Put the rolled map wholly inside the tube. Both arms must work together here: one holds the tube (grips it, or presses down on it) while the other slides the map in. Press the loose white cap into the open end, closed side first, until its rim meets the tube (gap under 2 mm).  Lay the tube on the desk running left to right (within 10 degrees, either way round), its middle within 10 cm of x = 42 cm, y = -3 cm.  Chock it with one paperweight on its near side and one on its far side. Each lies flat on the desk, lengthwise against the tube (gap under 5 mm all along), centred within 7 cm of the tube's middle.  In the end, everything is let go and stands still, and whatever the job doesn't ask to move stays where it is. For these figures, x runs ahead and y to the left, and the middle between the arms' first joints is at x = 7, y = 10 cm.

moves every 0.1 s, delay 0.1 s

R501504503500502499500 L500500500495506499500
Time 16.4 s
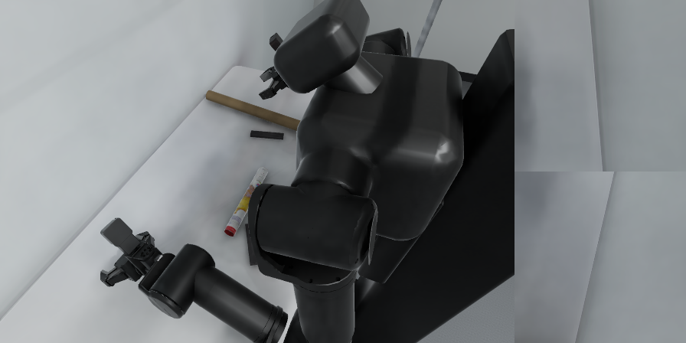C547 R498654491418558501503502600107e596641431 L409686350429556542551500586107e521653290

R502507507500503498500 L500500501490511497500
R504514511499505497494 L498495502485518497500
R506518516499507496494 L499494504481524496500e439481462
R507522519498509495490 L499494503479526497492e432473462
R507525521498510495494 L502495504480527496492
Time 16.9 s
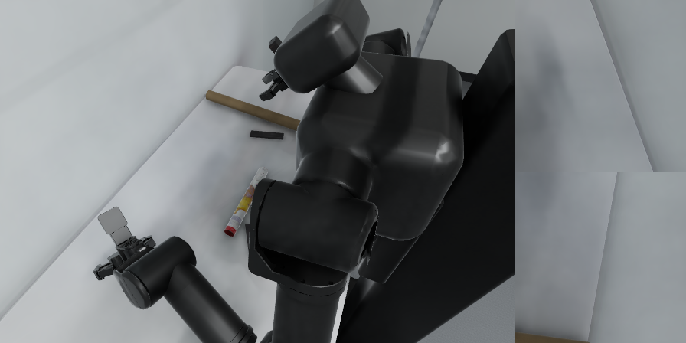C547 R500660497422562508512502599101e594642431 L410686350447572545574514566106e503648278

R507526522498511495491 L507498504481528495490
R508526522498511494494 L509497504481528496495
R508526522498510494491 L515499505482529496492
R507525522499510494493 L519499506484530495494
R507525522499511494490 L532500508488531494489
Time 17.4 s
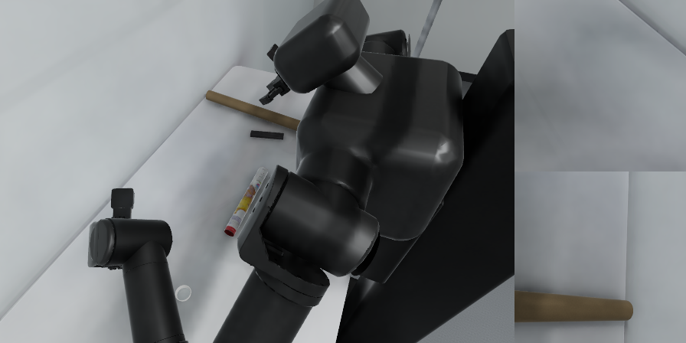C547 R504672508430569520529502596090e590643433 L416685353474588540596519520094e476631268

R506525522498510495493 L542501511492531493492
R506522519498509496493 L555503514500526491489
R506519516498508496500 L560504516506521491493
R503513511499505497500 L565506515510515490491
R501509507499503498500 L566507514513510489494
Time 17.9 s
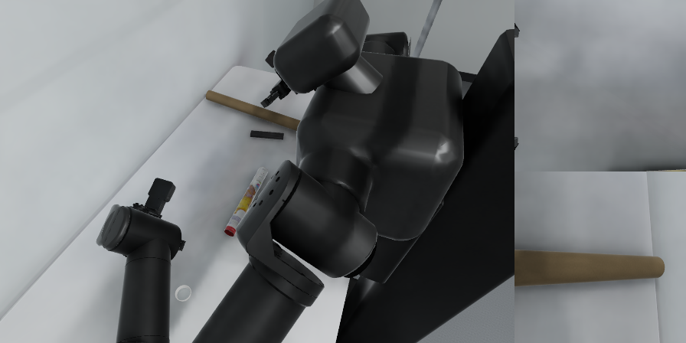C547 R508684519442576530547500589078e584645435 L443686361509591541595505468078e470621264

R500504504 L564506513517505490492
R500502501 L564507512519502490494
L551507508514501491495
L537506504510500492500
L518502502505500496500
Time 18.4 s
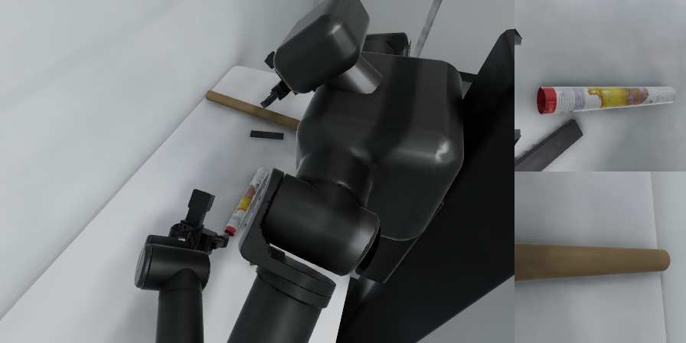C547 R508685520443577531548501588078e582645436 L472688368526573563592501461068e482624256

L506503498
hold
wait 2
R490512506500500500494 L505510511500500500494
R480524512500500500494 L510520522500500501494
R469535516500500500489 L517529533500500500487
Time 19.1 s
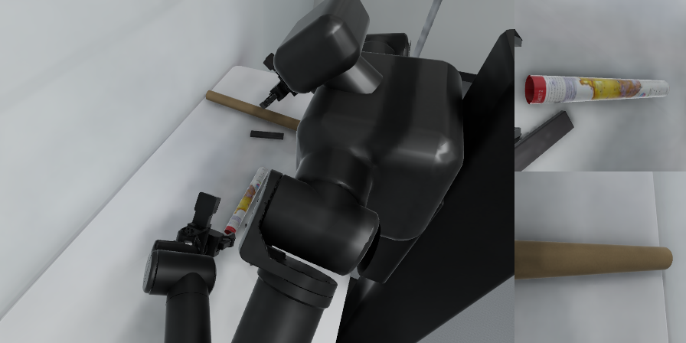C547 R506689522444577531549500587074e580645437 L476692371527571565592500461064e484627257

R465541519500500500492 L518534537500500499490
R472532512500499501494 L514526528500500499494
R483519508 L508517517
R492508505500500500460 L502508508501500500460
R497501502500500500460 L501502503501500500460
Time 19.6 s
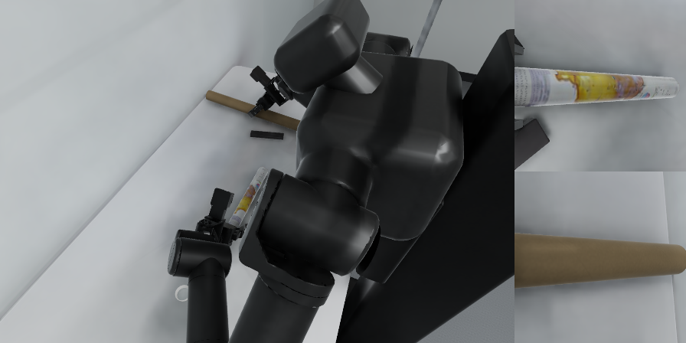C547 R494704528444577531548500588059e568645442 L482704383527571565592500461047e486638269

R499498501500500500460 L500501501500500500460
R500499500500500500460 L500500500500500500467
R500499500500500500460 L500500500500500500467
R499499500500500500460 L500500500500500500467
L500500500
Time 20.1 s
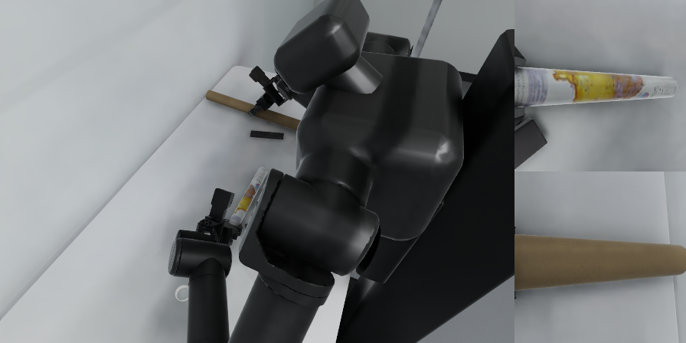C547 R494704529444577531548500588046e567645442 L482704384527571565592500461034e486638269

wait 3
R500484499 L500487500
R500469498 L500474499
R496464481501491501490 L487465485
R494470461501482501490 L476465470
R493485446501476499490 L466478457
R493495441500473499490 L465489452
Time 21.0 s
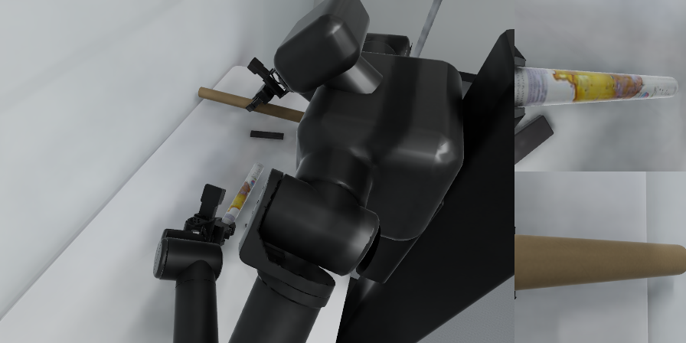C547 R491691517439576521533500595046e575644442 L476691376528570565592500461034e484630261

R493499439500472499490 L462496447
R494500441501473499490 L461496447
R493499440500472500490 L462496447
R494499440500472499490 L462496446
R494498441500472499490 L462496446
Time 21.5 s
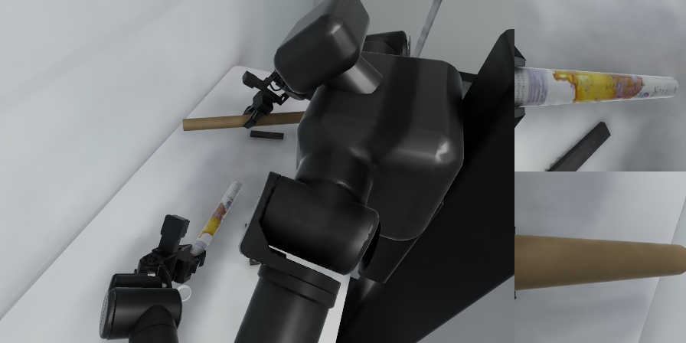C547 R486689487436576489483500599046e588640443 L458687350528570566592500461034e483614247

R493498440500472500490 L462496447
R492498441500472500490 L462496447
R493498441500472499490 L462496447
R492497442500472500490 L462496448
R491496441500472500490 L462496449
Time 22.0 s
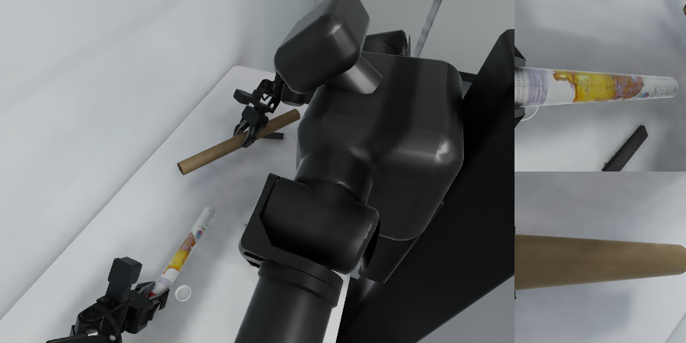C547 R483687456450577459437500578046e589635449 L440685323528570565592500460034e482604243

R491496441500472500490 L469496461
R490495441500472501490 L477496474
R492497455500479501490 L489497488
R494498468500485500490 L495498497
R497499485500492500490 L499499502
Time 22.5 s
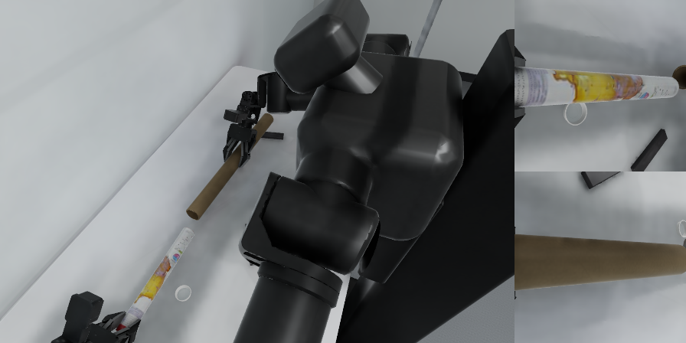C547 R479685429473577442410500543046e580635454 L429683308527571565592500461034e482605243

R497499495 L499499502
hold
hold
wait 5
L504500509
L508501518
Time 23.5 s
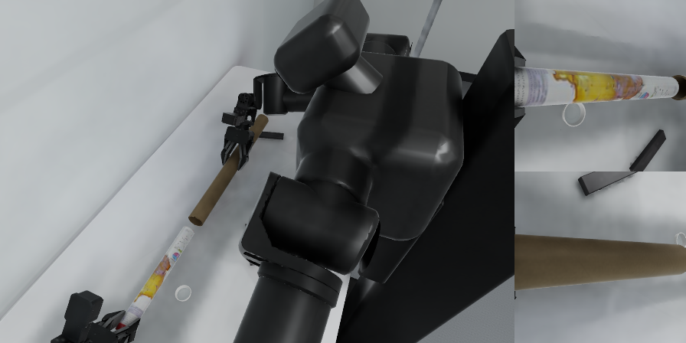C547 R478685427475577441408500539046e578635454 L429683309527571565592500462034e482605244

L511500520
L510501516
L510501516
L510501517
R500499498 L517500533
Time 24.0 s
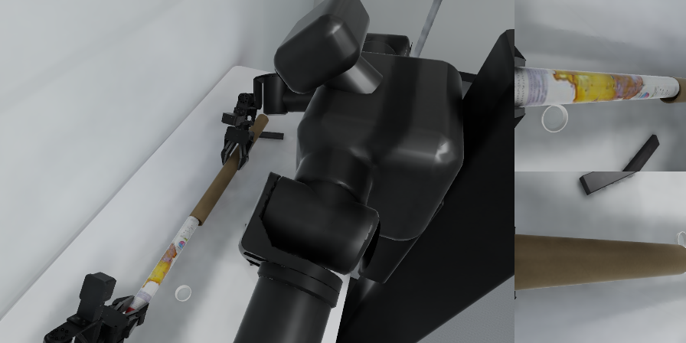C547 R478686428475577441408500539046e578635454 L432683317526571565593500462034e482606244

R500498495 L525499550
R501497491 L532495564504503499490
R501498492 L532495564503503499490
R501499496 L525496558
R500499498 L525497557
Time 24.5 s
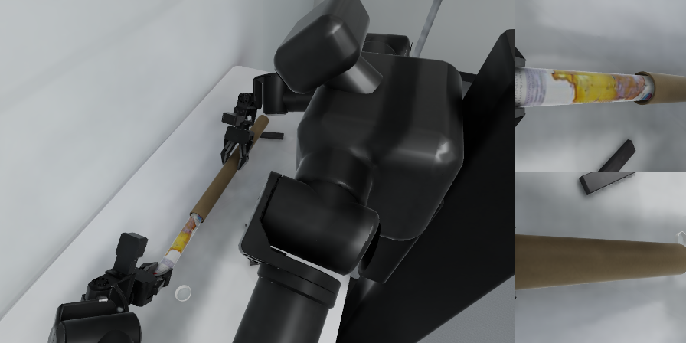C547 R478685427475577441408500539046e578635454 L442684341527571564592499462034e481612247

L524497556
L525497556
L520497546
L516498536
L508499518500500501514
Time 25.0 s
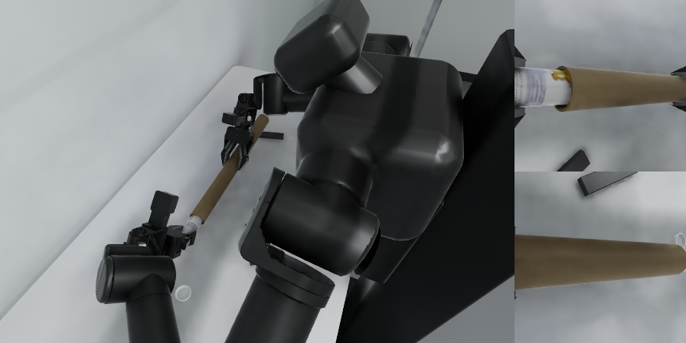C547 R478685426475576441408500538046e578635454 L453683366528571565592499461034e479624258

L504499507500500500512
L500500501500500500510
hold
hold
hold
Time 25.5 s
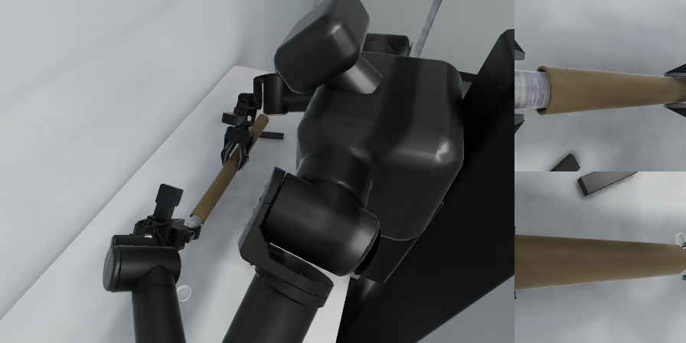C547 R478685426475577441408500538046e578635454 L454683370527571565592500461045e479626260

hold
L496503487
L490505474
L486508468
L487508470
L493505482499500500460
L497503492499499500460
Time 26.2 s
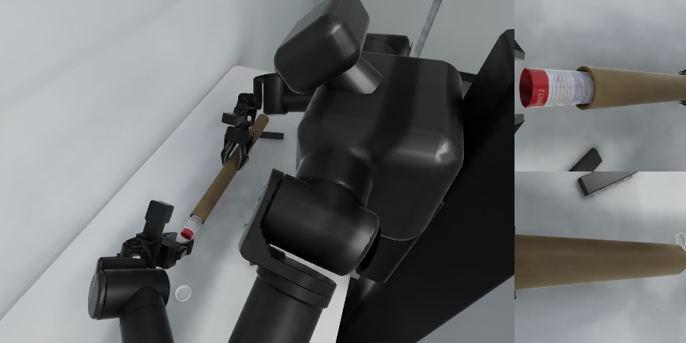C547 R478685427475577441408500538046e578635454 L450685359528571565592500461039e480622255

L500500499500500500468
L500500499500500500488
hold
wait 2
L504501509
L508501519
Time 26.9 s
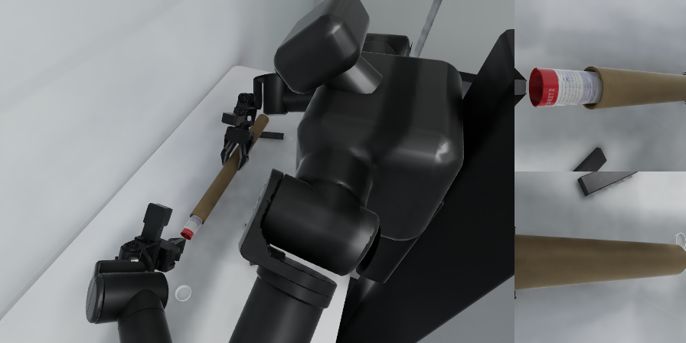C547 R478685427475577441408500538046e578635454 L450685358528571565592500461000e481621254

L513499529
L513498531
L511498527
L509498521
L507499517
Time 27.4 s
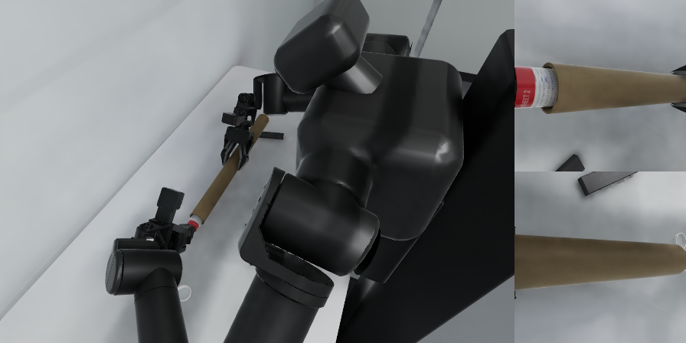C547 R478685427475577441408500538046e578635454 L455686370527571565592500461000e480628261

L507498516
L504498510
L502499504
hold
hold
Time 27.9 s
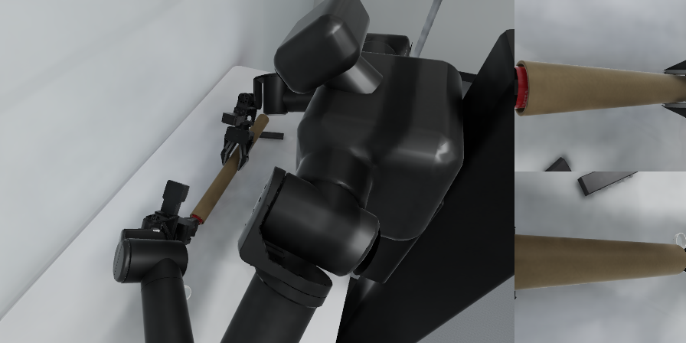C547 R478685427475577441408500538046e578635454 L457686375527571565592500461000e479630264

hold
L495500488
L489500475
L485507454490499504500
L487511443481499508500
L492512442474500511500
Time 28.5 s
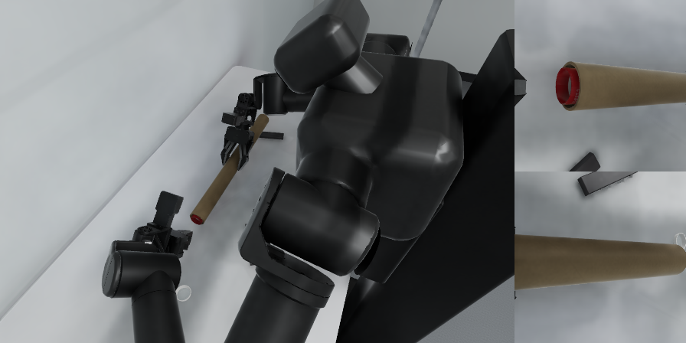C547 R478685427475577441408500538046e578635454 L452687362524578558592500462000e479625258

L495514443470501512500
L497513446470501512500
L497513446470501512500
L499510459477501509500
L500508471484501506500
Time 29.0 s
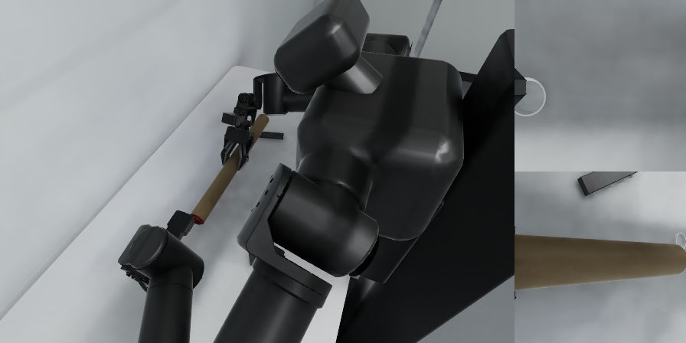C547 R478685427475577441408500538046e578635454 L449695332504599510592500462000e475617255

L500504485492500503500
L502502497
hold
hold
hold
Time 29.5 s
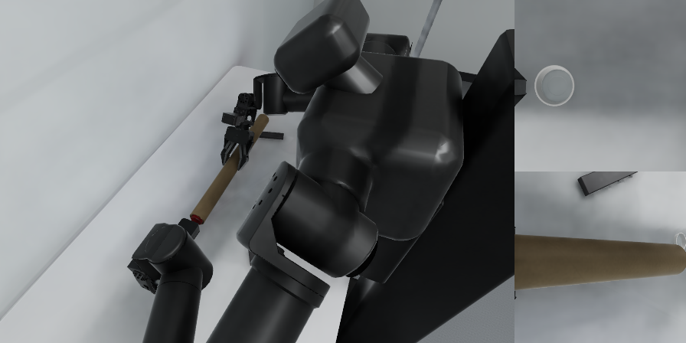C547 R478685427475577441408500538046e578635454 L449696326500600500592500462000e474617256

hold
L502507508
L505515515
L507518514
L505516511
L503514505
L502513501
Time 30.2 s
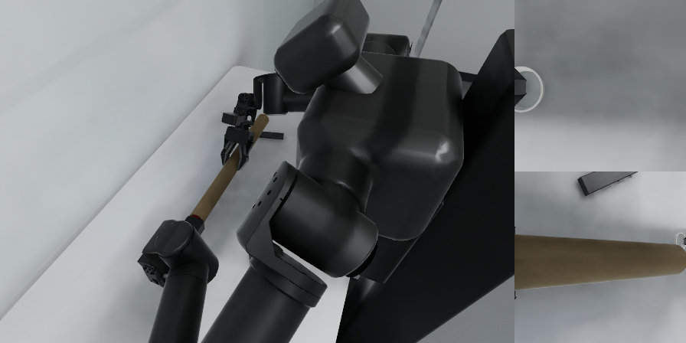C547 R478685427475577441408500538046e578635454 L450703333499600500592501462000e473622261

L502512499
L502511499
L502507499500500499514
L501503499500500499513
L500501500500500500511
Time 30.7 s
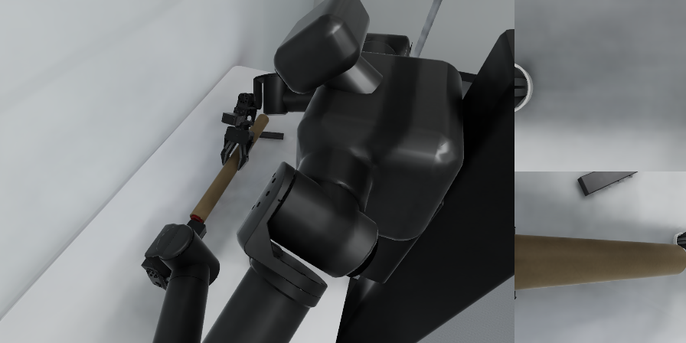C547 R478685427475577441408500538046e578635454 L451707333500600500592500461006e474624262

hold
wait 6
L501485500
L501470502
L497467513513501496500
L497473520525501491500
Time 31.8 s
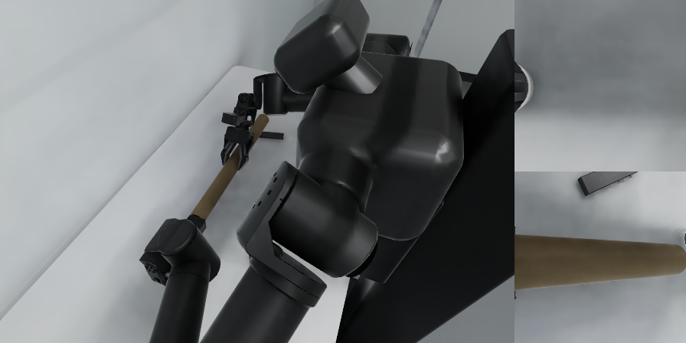C547 R478685427475577441408500538046e578635454 L452701334503600503592499461010e474622261

L494478518529498489500
L494484520531498488500
L494488518531498488500
L494489517531498488500
L496490517531499487500
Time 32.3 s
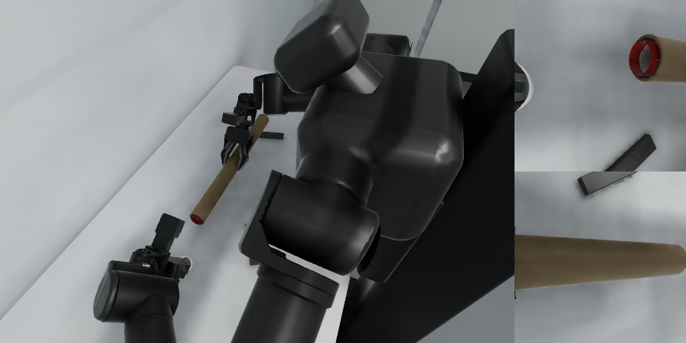C547 R478685427475577441408500538046e578635454 L452692346522583551592500460010e481616249

L497491519531499486500
L497491520531499486500
L496491521531499487500
L498491523531499487500
L499491526530498487500
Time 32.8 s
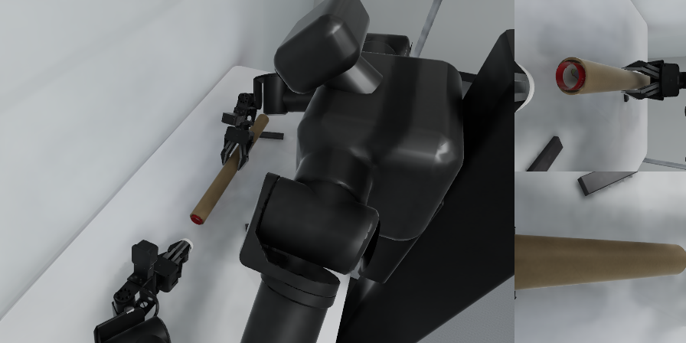C547 R478685427475577441408500538046e578635454 L453685356538534586592500460010e488631258

L502495529520498492500
L505497531510499496500
L503496518505500499500
L500497506
L497498500
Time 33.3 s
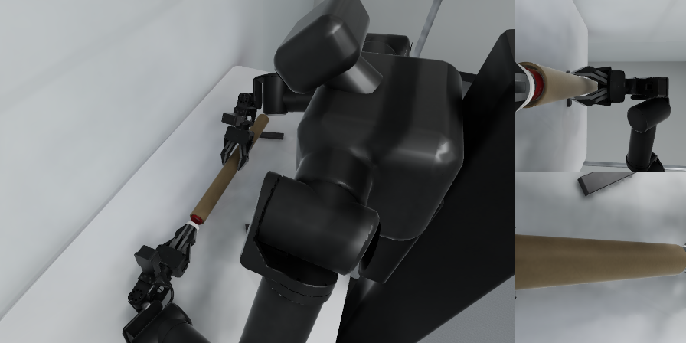C547 R478685427475577441408500538046e578635454 L455683369539500592592499461010e491644277

L498497500
L498497500
L498498500
L499498500
hold
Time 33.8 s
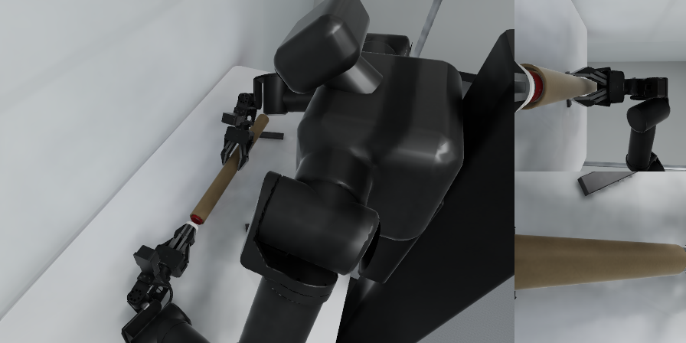C547 R478685427475577441408500538046e578635454 L455683369539500592592500461010e491644277

hold
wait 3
L503502508
L507504516
L508502516
L506501512
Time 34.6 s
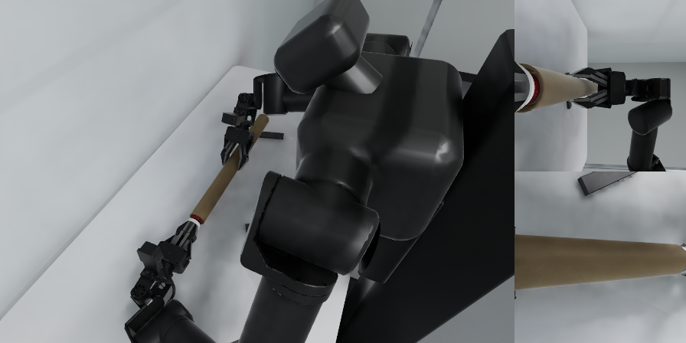C547 R478685427475577441408500538046e578635454 L456683372538500592592500462010e492645279

L505500510
L505499511
L505499511
L505499511
L505498508
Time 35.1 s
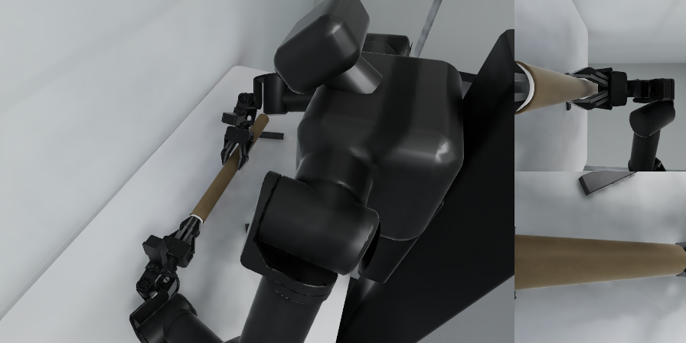C547 R478685427475577441408500539046e578635454 L457684377538500592592500462010e492646280

L503499504
L503499504
L503499504
R501500498 L503499504
R501500498 L504498504
R501500498 L504498504
R500500498 L503498503
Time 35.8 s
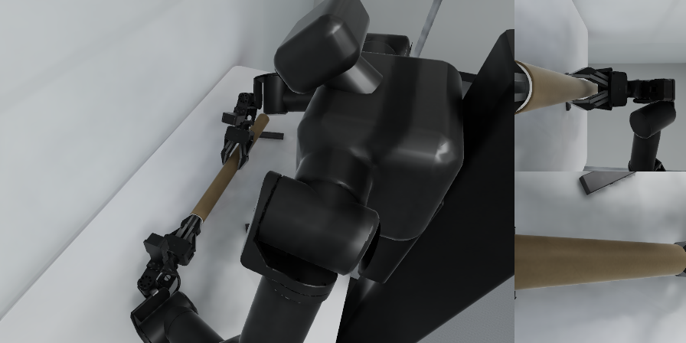C547 R478685427475577441408500539046e578635454 L458684378538500592592500462010e492646281

R500500497 L503499503
R501500497 L504499503
R501500497 L504499503500501500496
R500500497 L503499503
R500500498 L503499502
R500500498 L502500501
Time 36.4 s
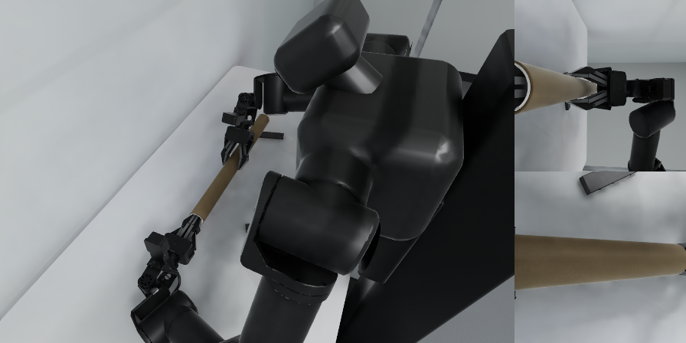C547 R478685427475577441408500539046e578635454 L458683378538500592592500462004e492646280

R500500498 L502500501
R500500498 L502500501
R500500498 L502500501
R500500498 L497500489
R500500498 L492500477
R497510493 L496503463494497501506
R494520488 L505505456488494502506
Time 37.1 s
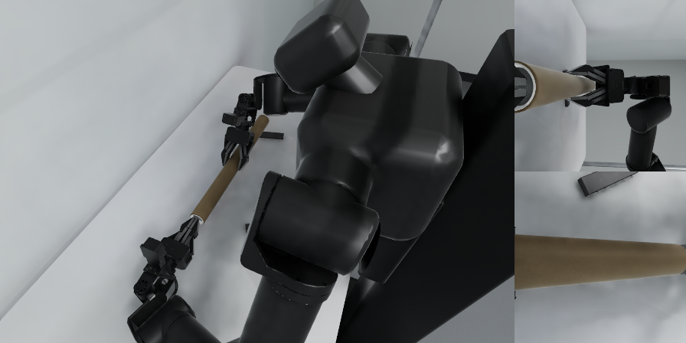C547 R478686426475577441408500538046e577636454 L457683372538501592592500462004e492643276

R493531481 L527506466479491503515
R491536479 L542506481473488503512
R494530485 L554502487472490503519
R498521493 L554502487472490503513
R499516500 L552501488472489503520
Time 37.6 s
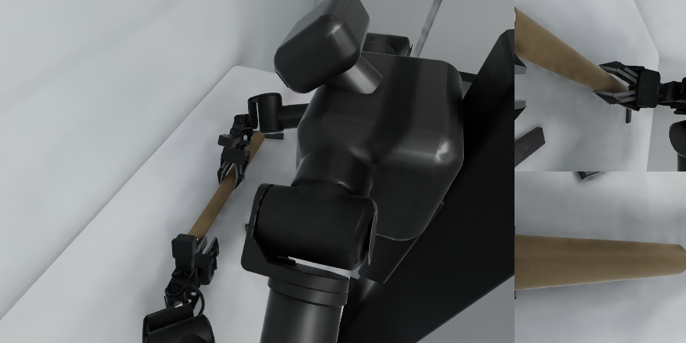C547 R475700418475576440408500538046e573641448 L471687360517543589599494485025e498624247

R500515500 L552501488472489503514
R500509501501501500521 L551500489473489503519
R500504501500501499521 L550499491473489502513
R501502501500500499519 L539497496480492501513
R501502502500500499505 L528496499485494502507e527546529
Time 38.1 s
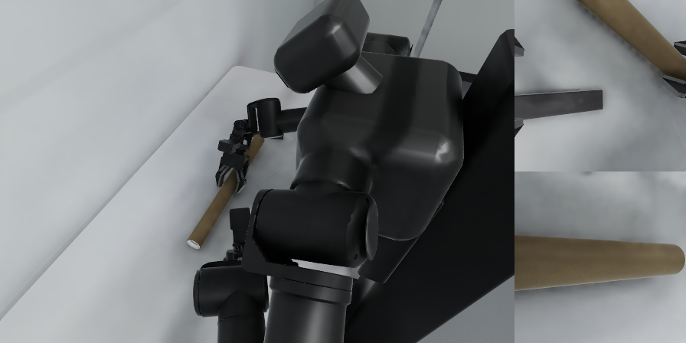C547 R474704417475576440408500539063e572642447 L494690353496582557600498509052e501620243

R501502502 L514496503494497501500
R501502502 L504497504
hold
hold
hold
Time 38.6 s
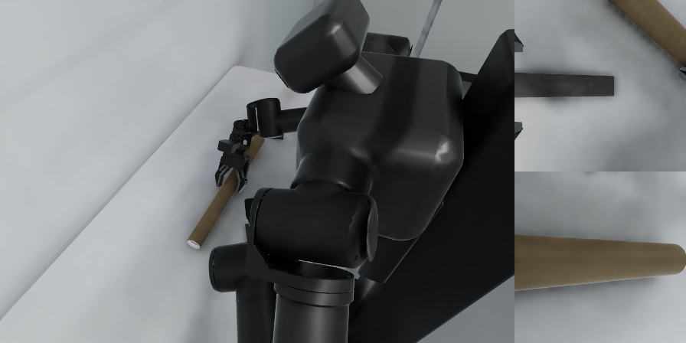C547 R474704418475576440408500539066e572641447 L499689353493587549599500513057e508631250

R501486501
R501472500
R505458509501504501500
R511451517501507501500
R524469534500515501500
R534491547500523501500
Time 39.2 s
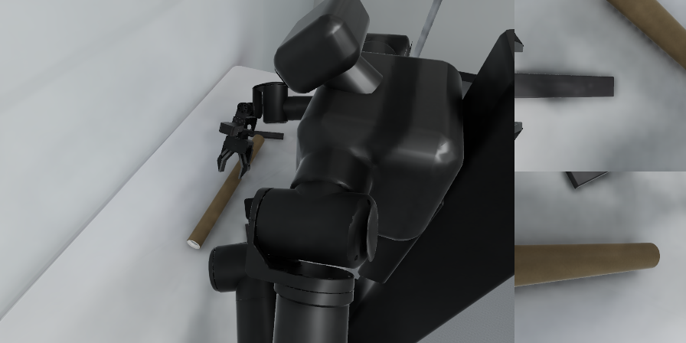C547 R478688423470577443411500546066e580638449 L499689353493587549599500513057e508631250

R544504554500527499500
R544503553500527499500
R543503552500527499500
R542502552500527499500
R542501553500527499495
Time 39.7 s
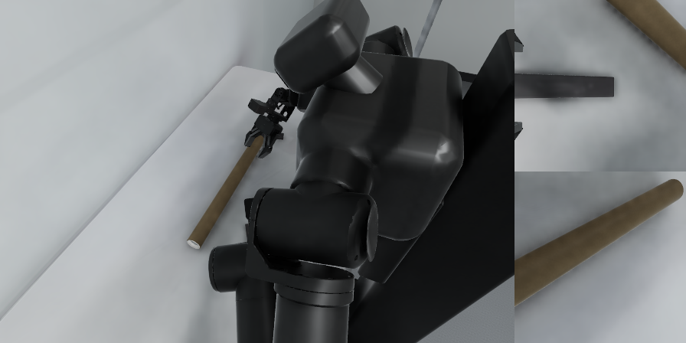C547 R497688449448576462441500581066e604632439 L499689353493587549599500513057e508631250

R542501554500527500495
R542501554500527500500
R543502554500527499500
R542501554500527500500
R541501553500527500500
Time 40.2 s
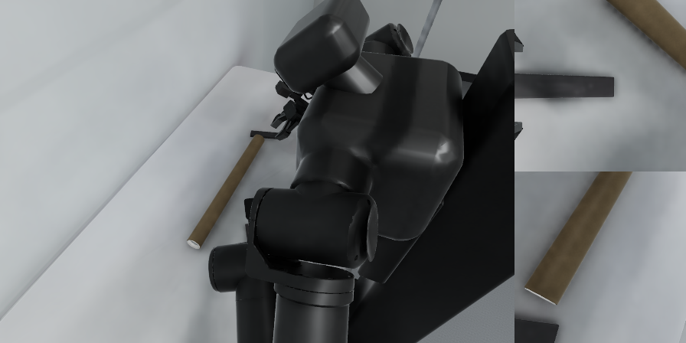C547 R515688473437577487480500598061e613631425 L499689353493587549599500513057e508631250

R533501541500521500500
R522499530501515500500
R511499516501508500500
R504499505e503497502
Re503496503
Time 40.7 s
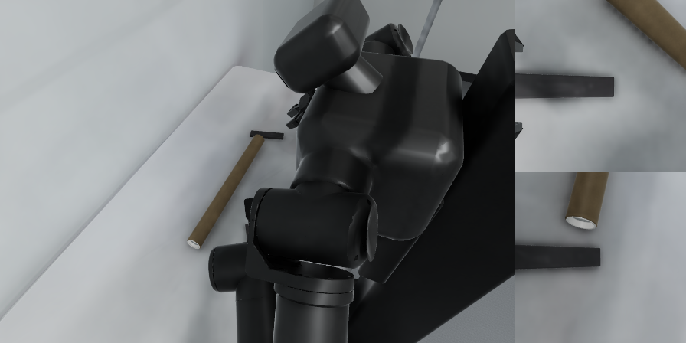C547 R529689491436576508513500599061e613633419 L499689353493587549599500513057e508631250

hold
hold
hold
R490506501500500500494 L498506509
R480512501500500500494 L497511517
R464522501499499500491 L497519531501501500493
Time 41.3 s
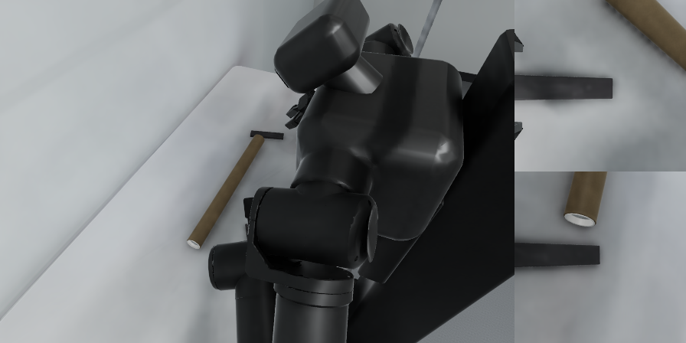C547 R527690492436577509513499599058e612633420 L498691355493587549599500514057e507633253

R454528501499499500494 L496525540501501500493
R457528501499499500493 L497526534500501500492
R465526501 L498524524500501500495
R478519501 L500519515
R485513500 L501514509
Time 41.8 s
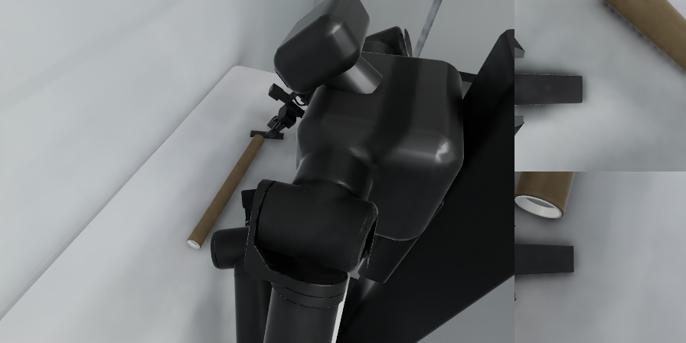C547 R509703493437577508512500599048e600640427 L496702370493586550599501513048e505643266

R493506501501500501460 L501507504500500499460e493501504
R497502500500500501460 L501502501500500499460e494499501
R500501500500501500465 L499500500500500501465
R501501500500501500472 L500500499500500501472
R501501500500501500472 L500501499500500500472
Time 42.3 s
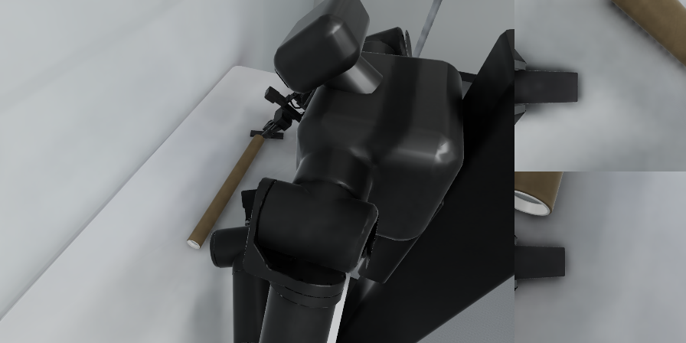C547 R506705493436576508512500599029e597641428 L496705372493586550599500513029e503644268

R501501499499500499472 L501501499500500500472
Re502498503
hold
hold
hold
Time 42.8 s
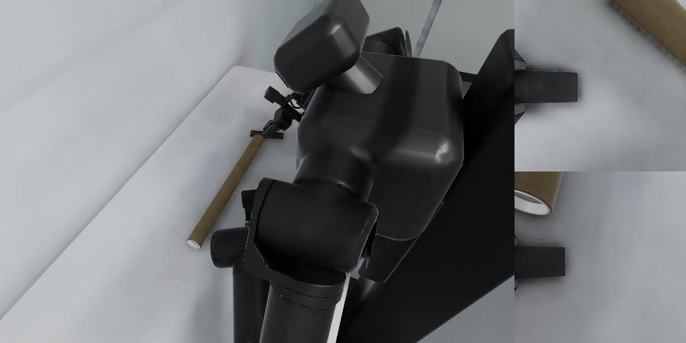C547 R506705493436577508512500599029e598641429 L496705372493586550599500513029e503644268

hold
R500487499 L501494499
R500473499 L501487499
R490456493501495502490 L498475506
R482449483502491502490 L497466512
R471467466502481501490 L495470527502506500490
R462487453501472501490 L493477538502511500490
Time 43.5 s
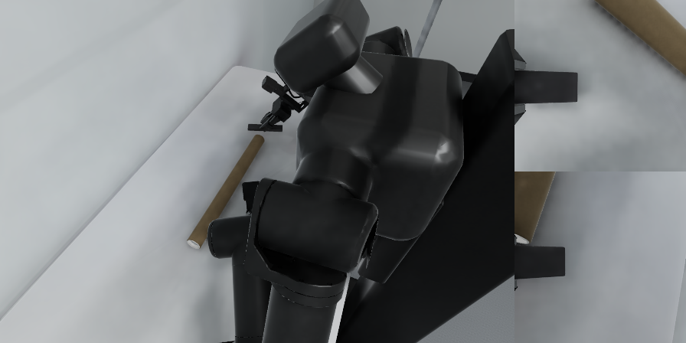C547 R503691486436577501502501600029e600638432 L497696373495587548599499511029e503645273

R460499447500469501490 L490485544502513501490
R460499448501469501490 L492491546502514501490e451495544
R460499448501469501490 L492494545501515502490e448488544
R459499448500469501490 L489494544501514503490
R460499449500469501490 L492494544501514501490
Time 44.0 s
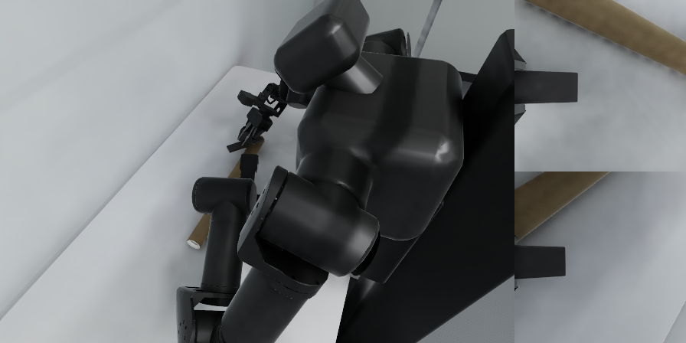C547 R484690459445577467450501586029e592635447 L495692393507587549599499487029e483645293

R459498450501469501490 L492494544500515501490
R459497451501469501490 L491494541501513502490e463472541
R458496451500470501490 L492494538501512502490
R466496462500477502490 L493496526500509502490
R473495472500484502490 L495496519501506502490
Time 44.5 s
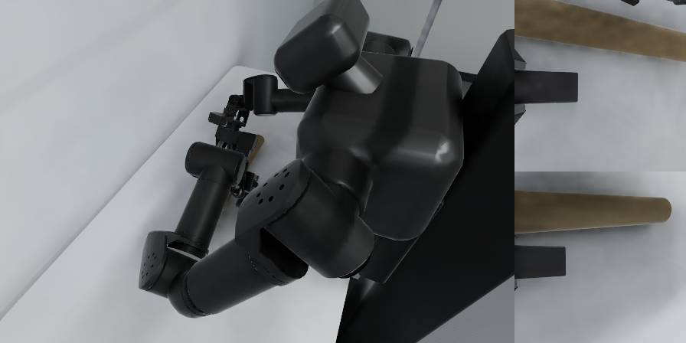C547 R466691433470577443412501548029e568636455 L493690412519587546594499465029e467634311

R486497488500492501490 L498497509
R493496496 L499497505
R497497501 L500497503
R498497501 L500497503
R498497501 L500497503
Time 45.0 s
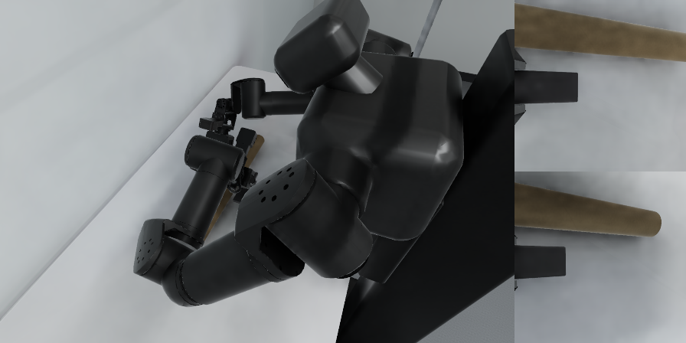C547 R461691428476577441408501539029e560637455 L492690415519587546592500461029e465631315

R498497501 L500497503
R498498501 L501498502
R499498501 L500498502
hold
hold
hold
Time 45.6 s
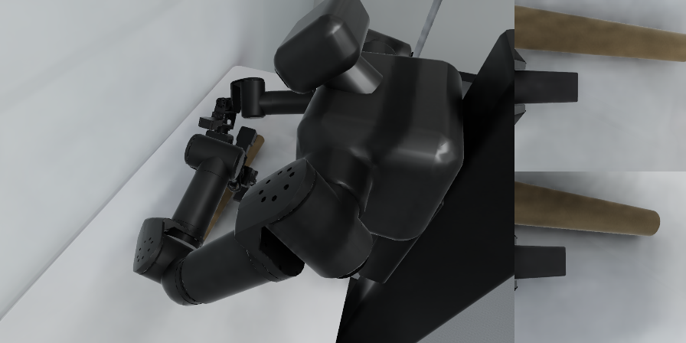C547 R461690428476577440408500538029e560637455 L492690416520587546592500461029e465631316

hold
R501513502 L502512504
R502526504 L503525508
R503534503 L505534504
R502534501 L505535501
R501526500 L504527498
R501518499 L503519497
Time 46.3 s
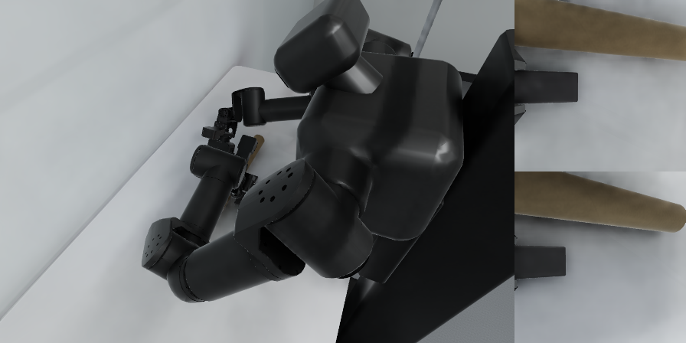C547 R461702430475576440408500538029e558638453 L492701419519586547592501461029e467633317

R500508498501499500514 L502509499499500500514
R500503498500499500509 L502504498499500500509
R500502498500500500507 L502501499500500500507
R500502499 L501502498
R501502499 L501502498
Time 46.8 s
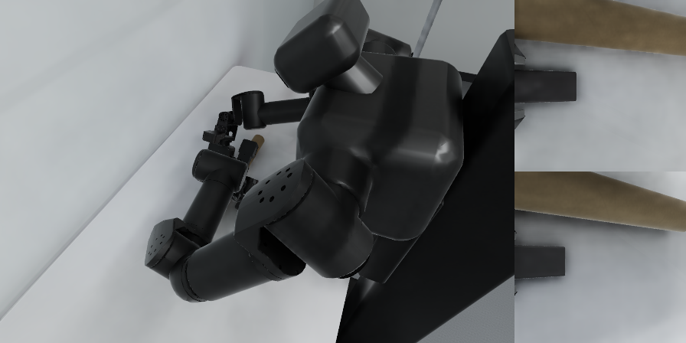C547 R461705430475577441407500538038e557639452 L493704419519586546592501461038e468634318

R501502499 L501502498
R498493500 L503493497
R495484501 L505485497
R487486505500500500474 L511487496500500499474
R481494510500500500474 L516495494500500499474
R483505508500500500477 L516506493500500499477
R488512505500500501490 L513512495500500500491
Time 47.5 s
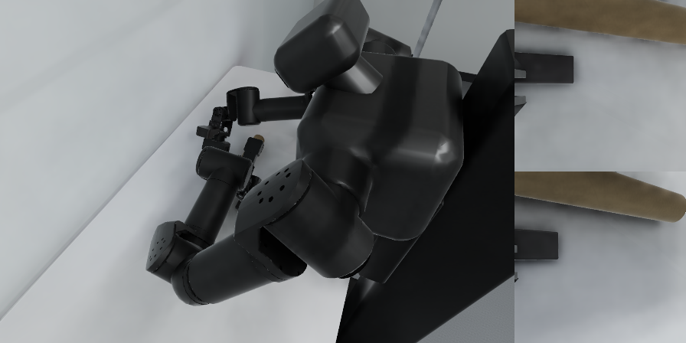C547 R457701431476577440408501538016e554638452 L497701417519587546592500461015e469635317

R501512500 L500512499
R511508496 L491508504
R517504494 L483502507
R518501495 L483500508
R515500496 L485499507
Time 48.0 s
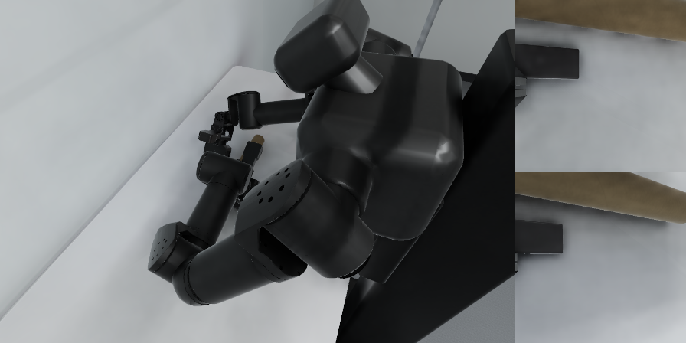C547 R458705430475576440407500538002e554639451 L496705417520587546592500461004e469636316

R512500497 L488499506
R507500499 L493499504
R503500501 L497500502
hold
hold
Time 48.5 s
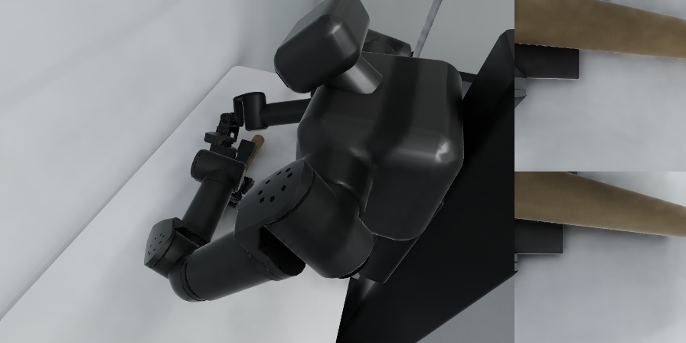C547 R463705428475576440407500538002e559639452 L492705419519587546592500461003e468634318

hold
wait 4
R494492502 L506492498
R489484504 L511484496
R493470516 L505471485
R502462527 L495463473
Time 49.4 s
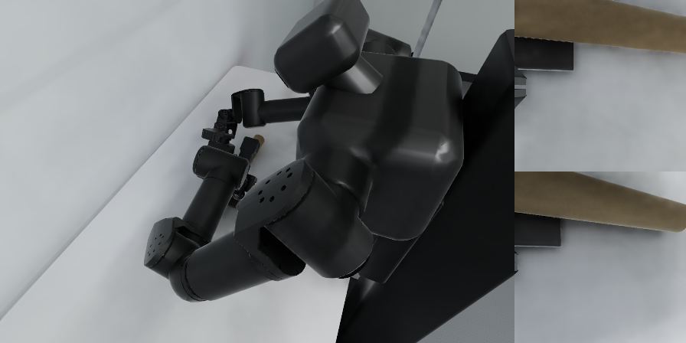C547 R461701430476576440407500538002e558638453 L494700417519587546592500461003e467633316

R511463542 L484463462
R517468547 L480466455
R516478539501500500540 L482476461501500500540
R511484528501500500540 L487482474501500500540
R505493513500500500540 L494491487500500500540
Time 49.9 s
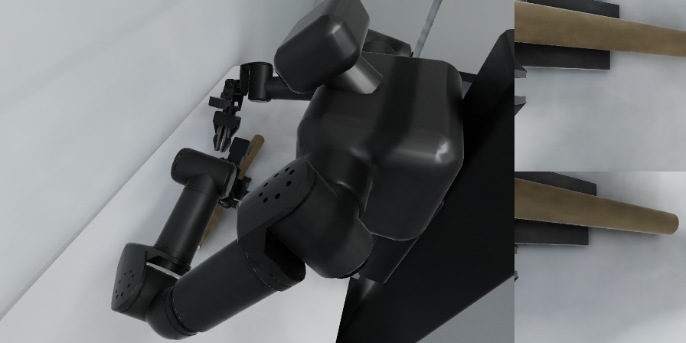C547 R466686448475576440408500538014e563631461 L488686400520587546592500461015e461629300

R501499505500500500537 L497497496500500500536
R501501499500500500526 L499500499500500500524
R500500499500500500513 L499500499500499500512
hold
hold
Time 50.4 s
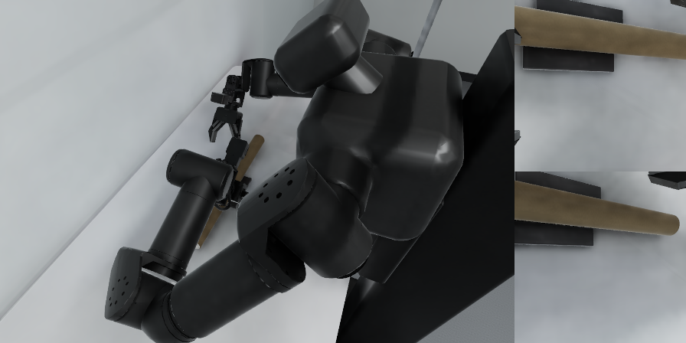C547 R468684451475577441408500538069e564630462 L487684397520586546592500461070e460627297

hold
hold
hold
hold
hold
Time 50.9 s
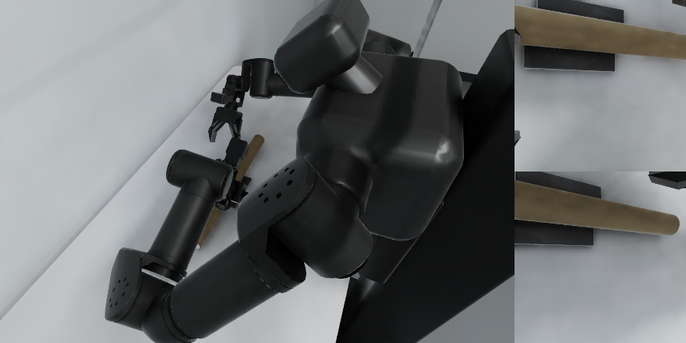C547 R468684451475577441408500538069e564630462 L487684397520586546592500461070e460627296

hold
hold
hold
hold
hold
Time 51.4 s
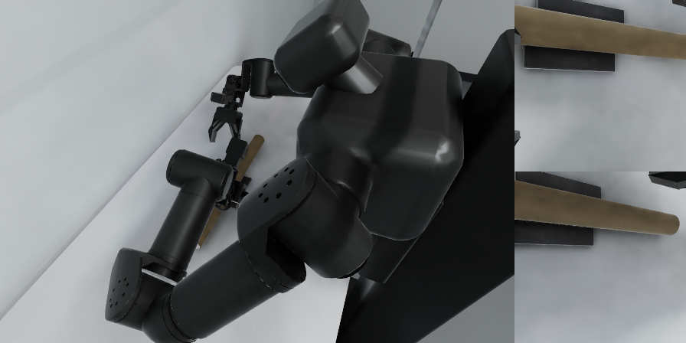C547 R468684451475577441408500538069e564630462 L487684397520586546592500461070e460627296

hold
hold
hold
hold
hold
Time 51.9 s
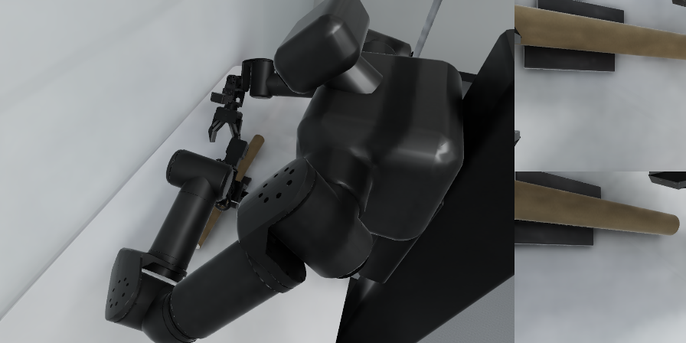C547 R468684451475577441408500538069e564630462 L487684397520586546592500461070e460627296

done
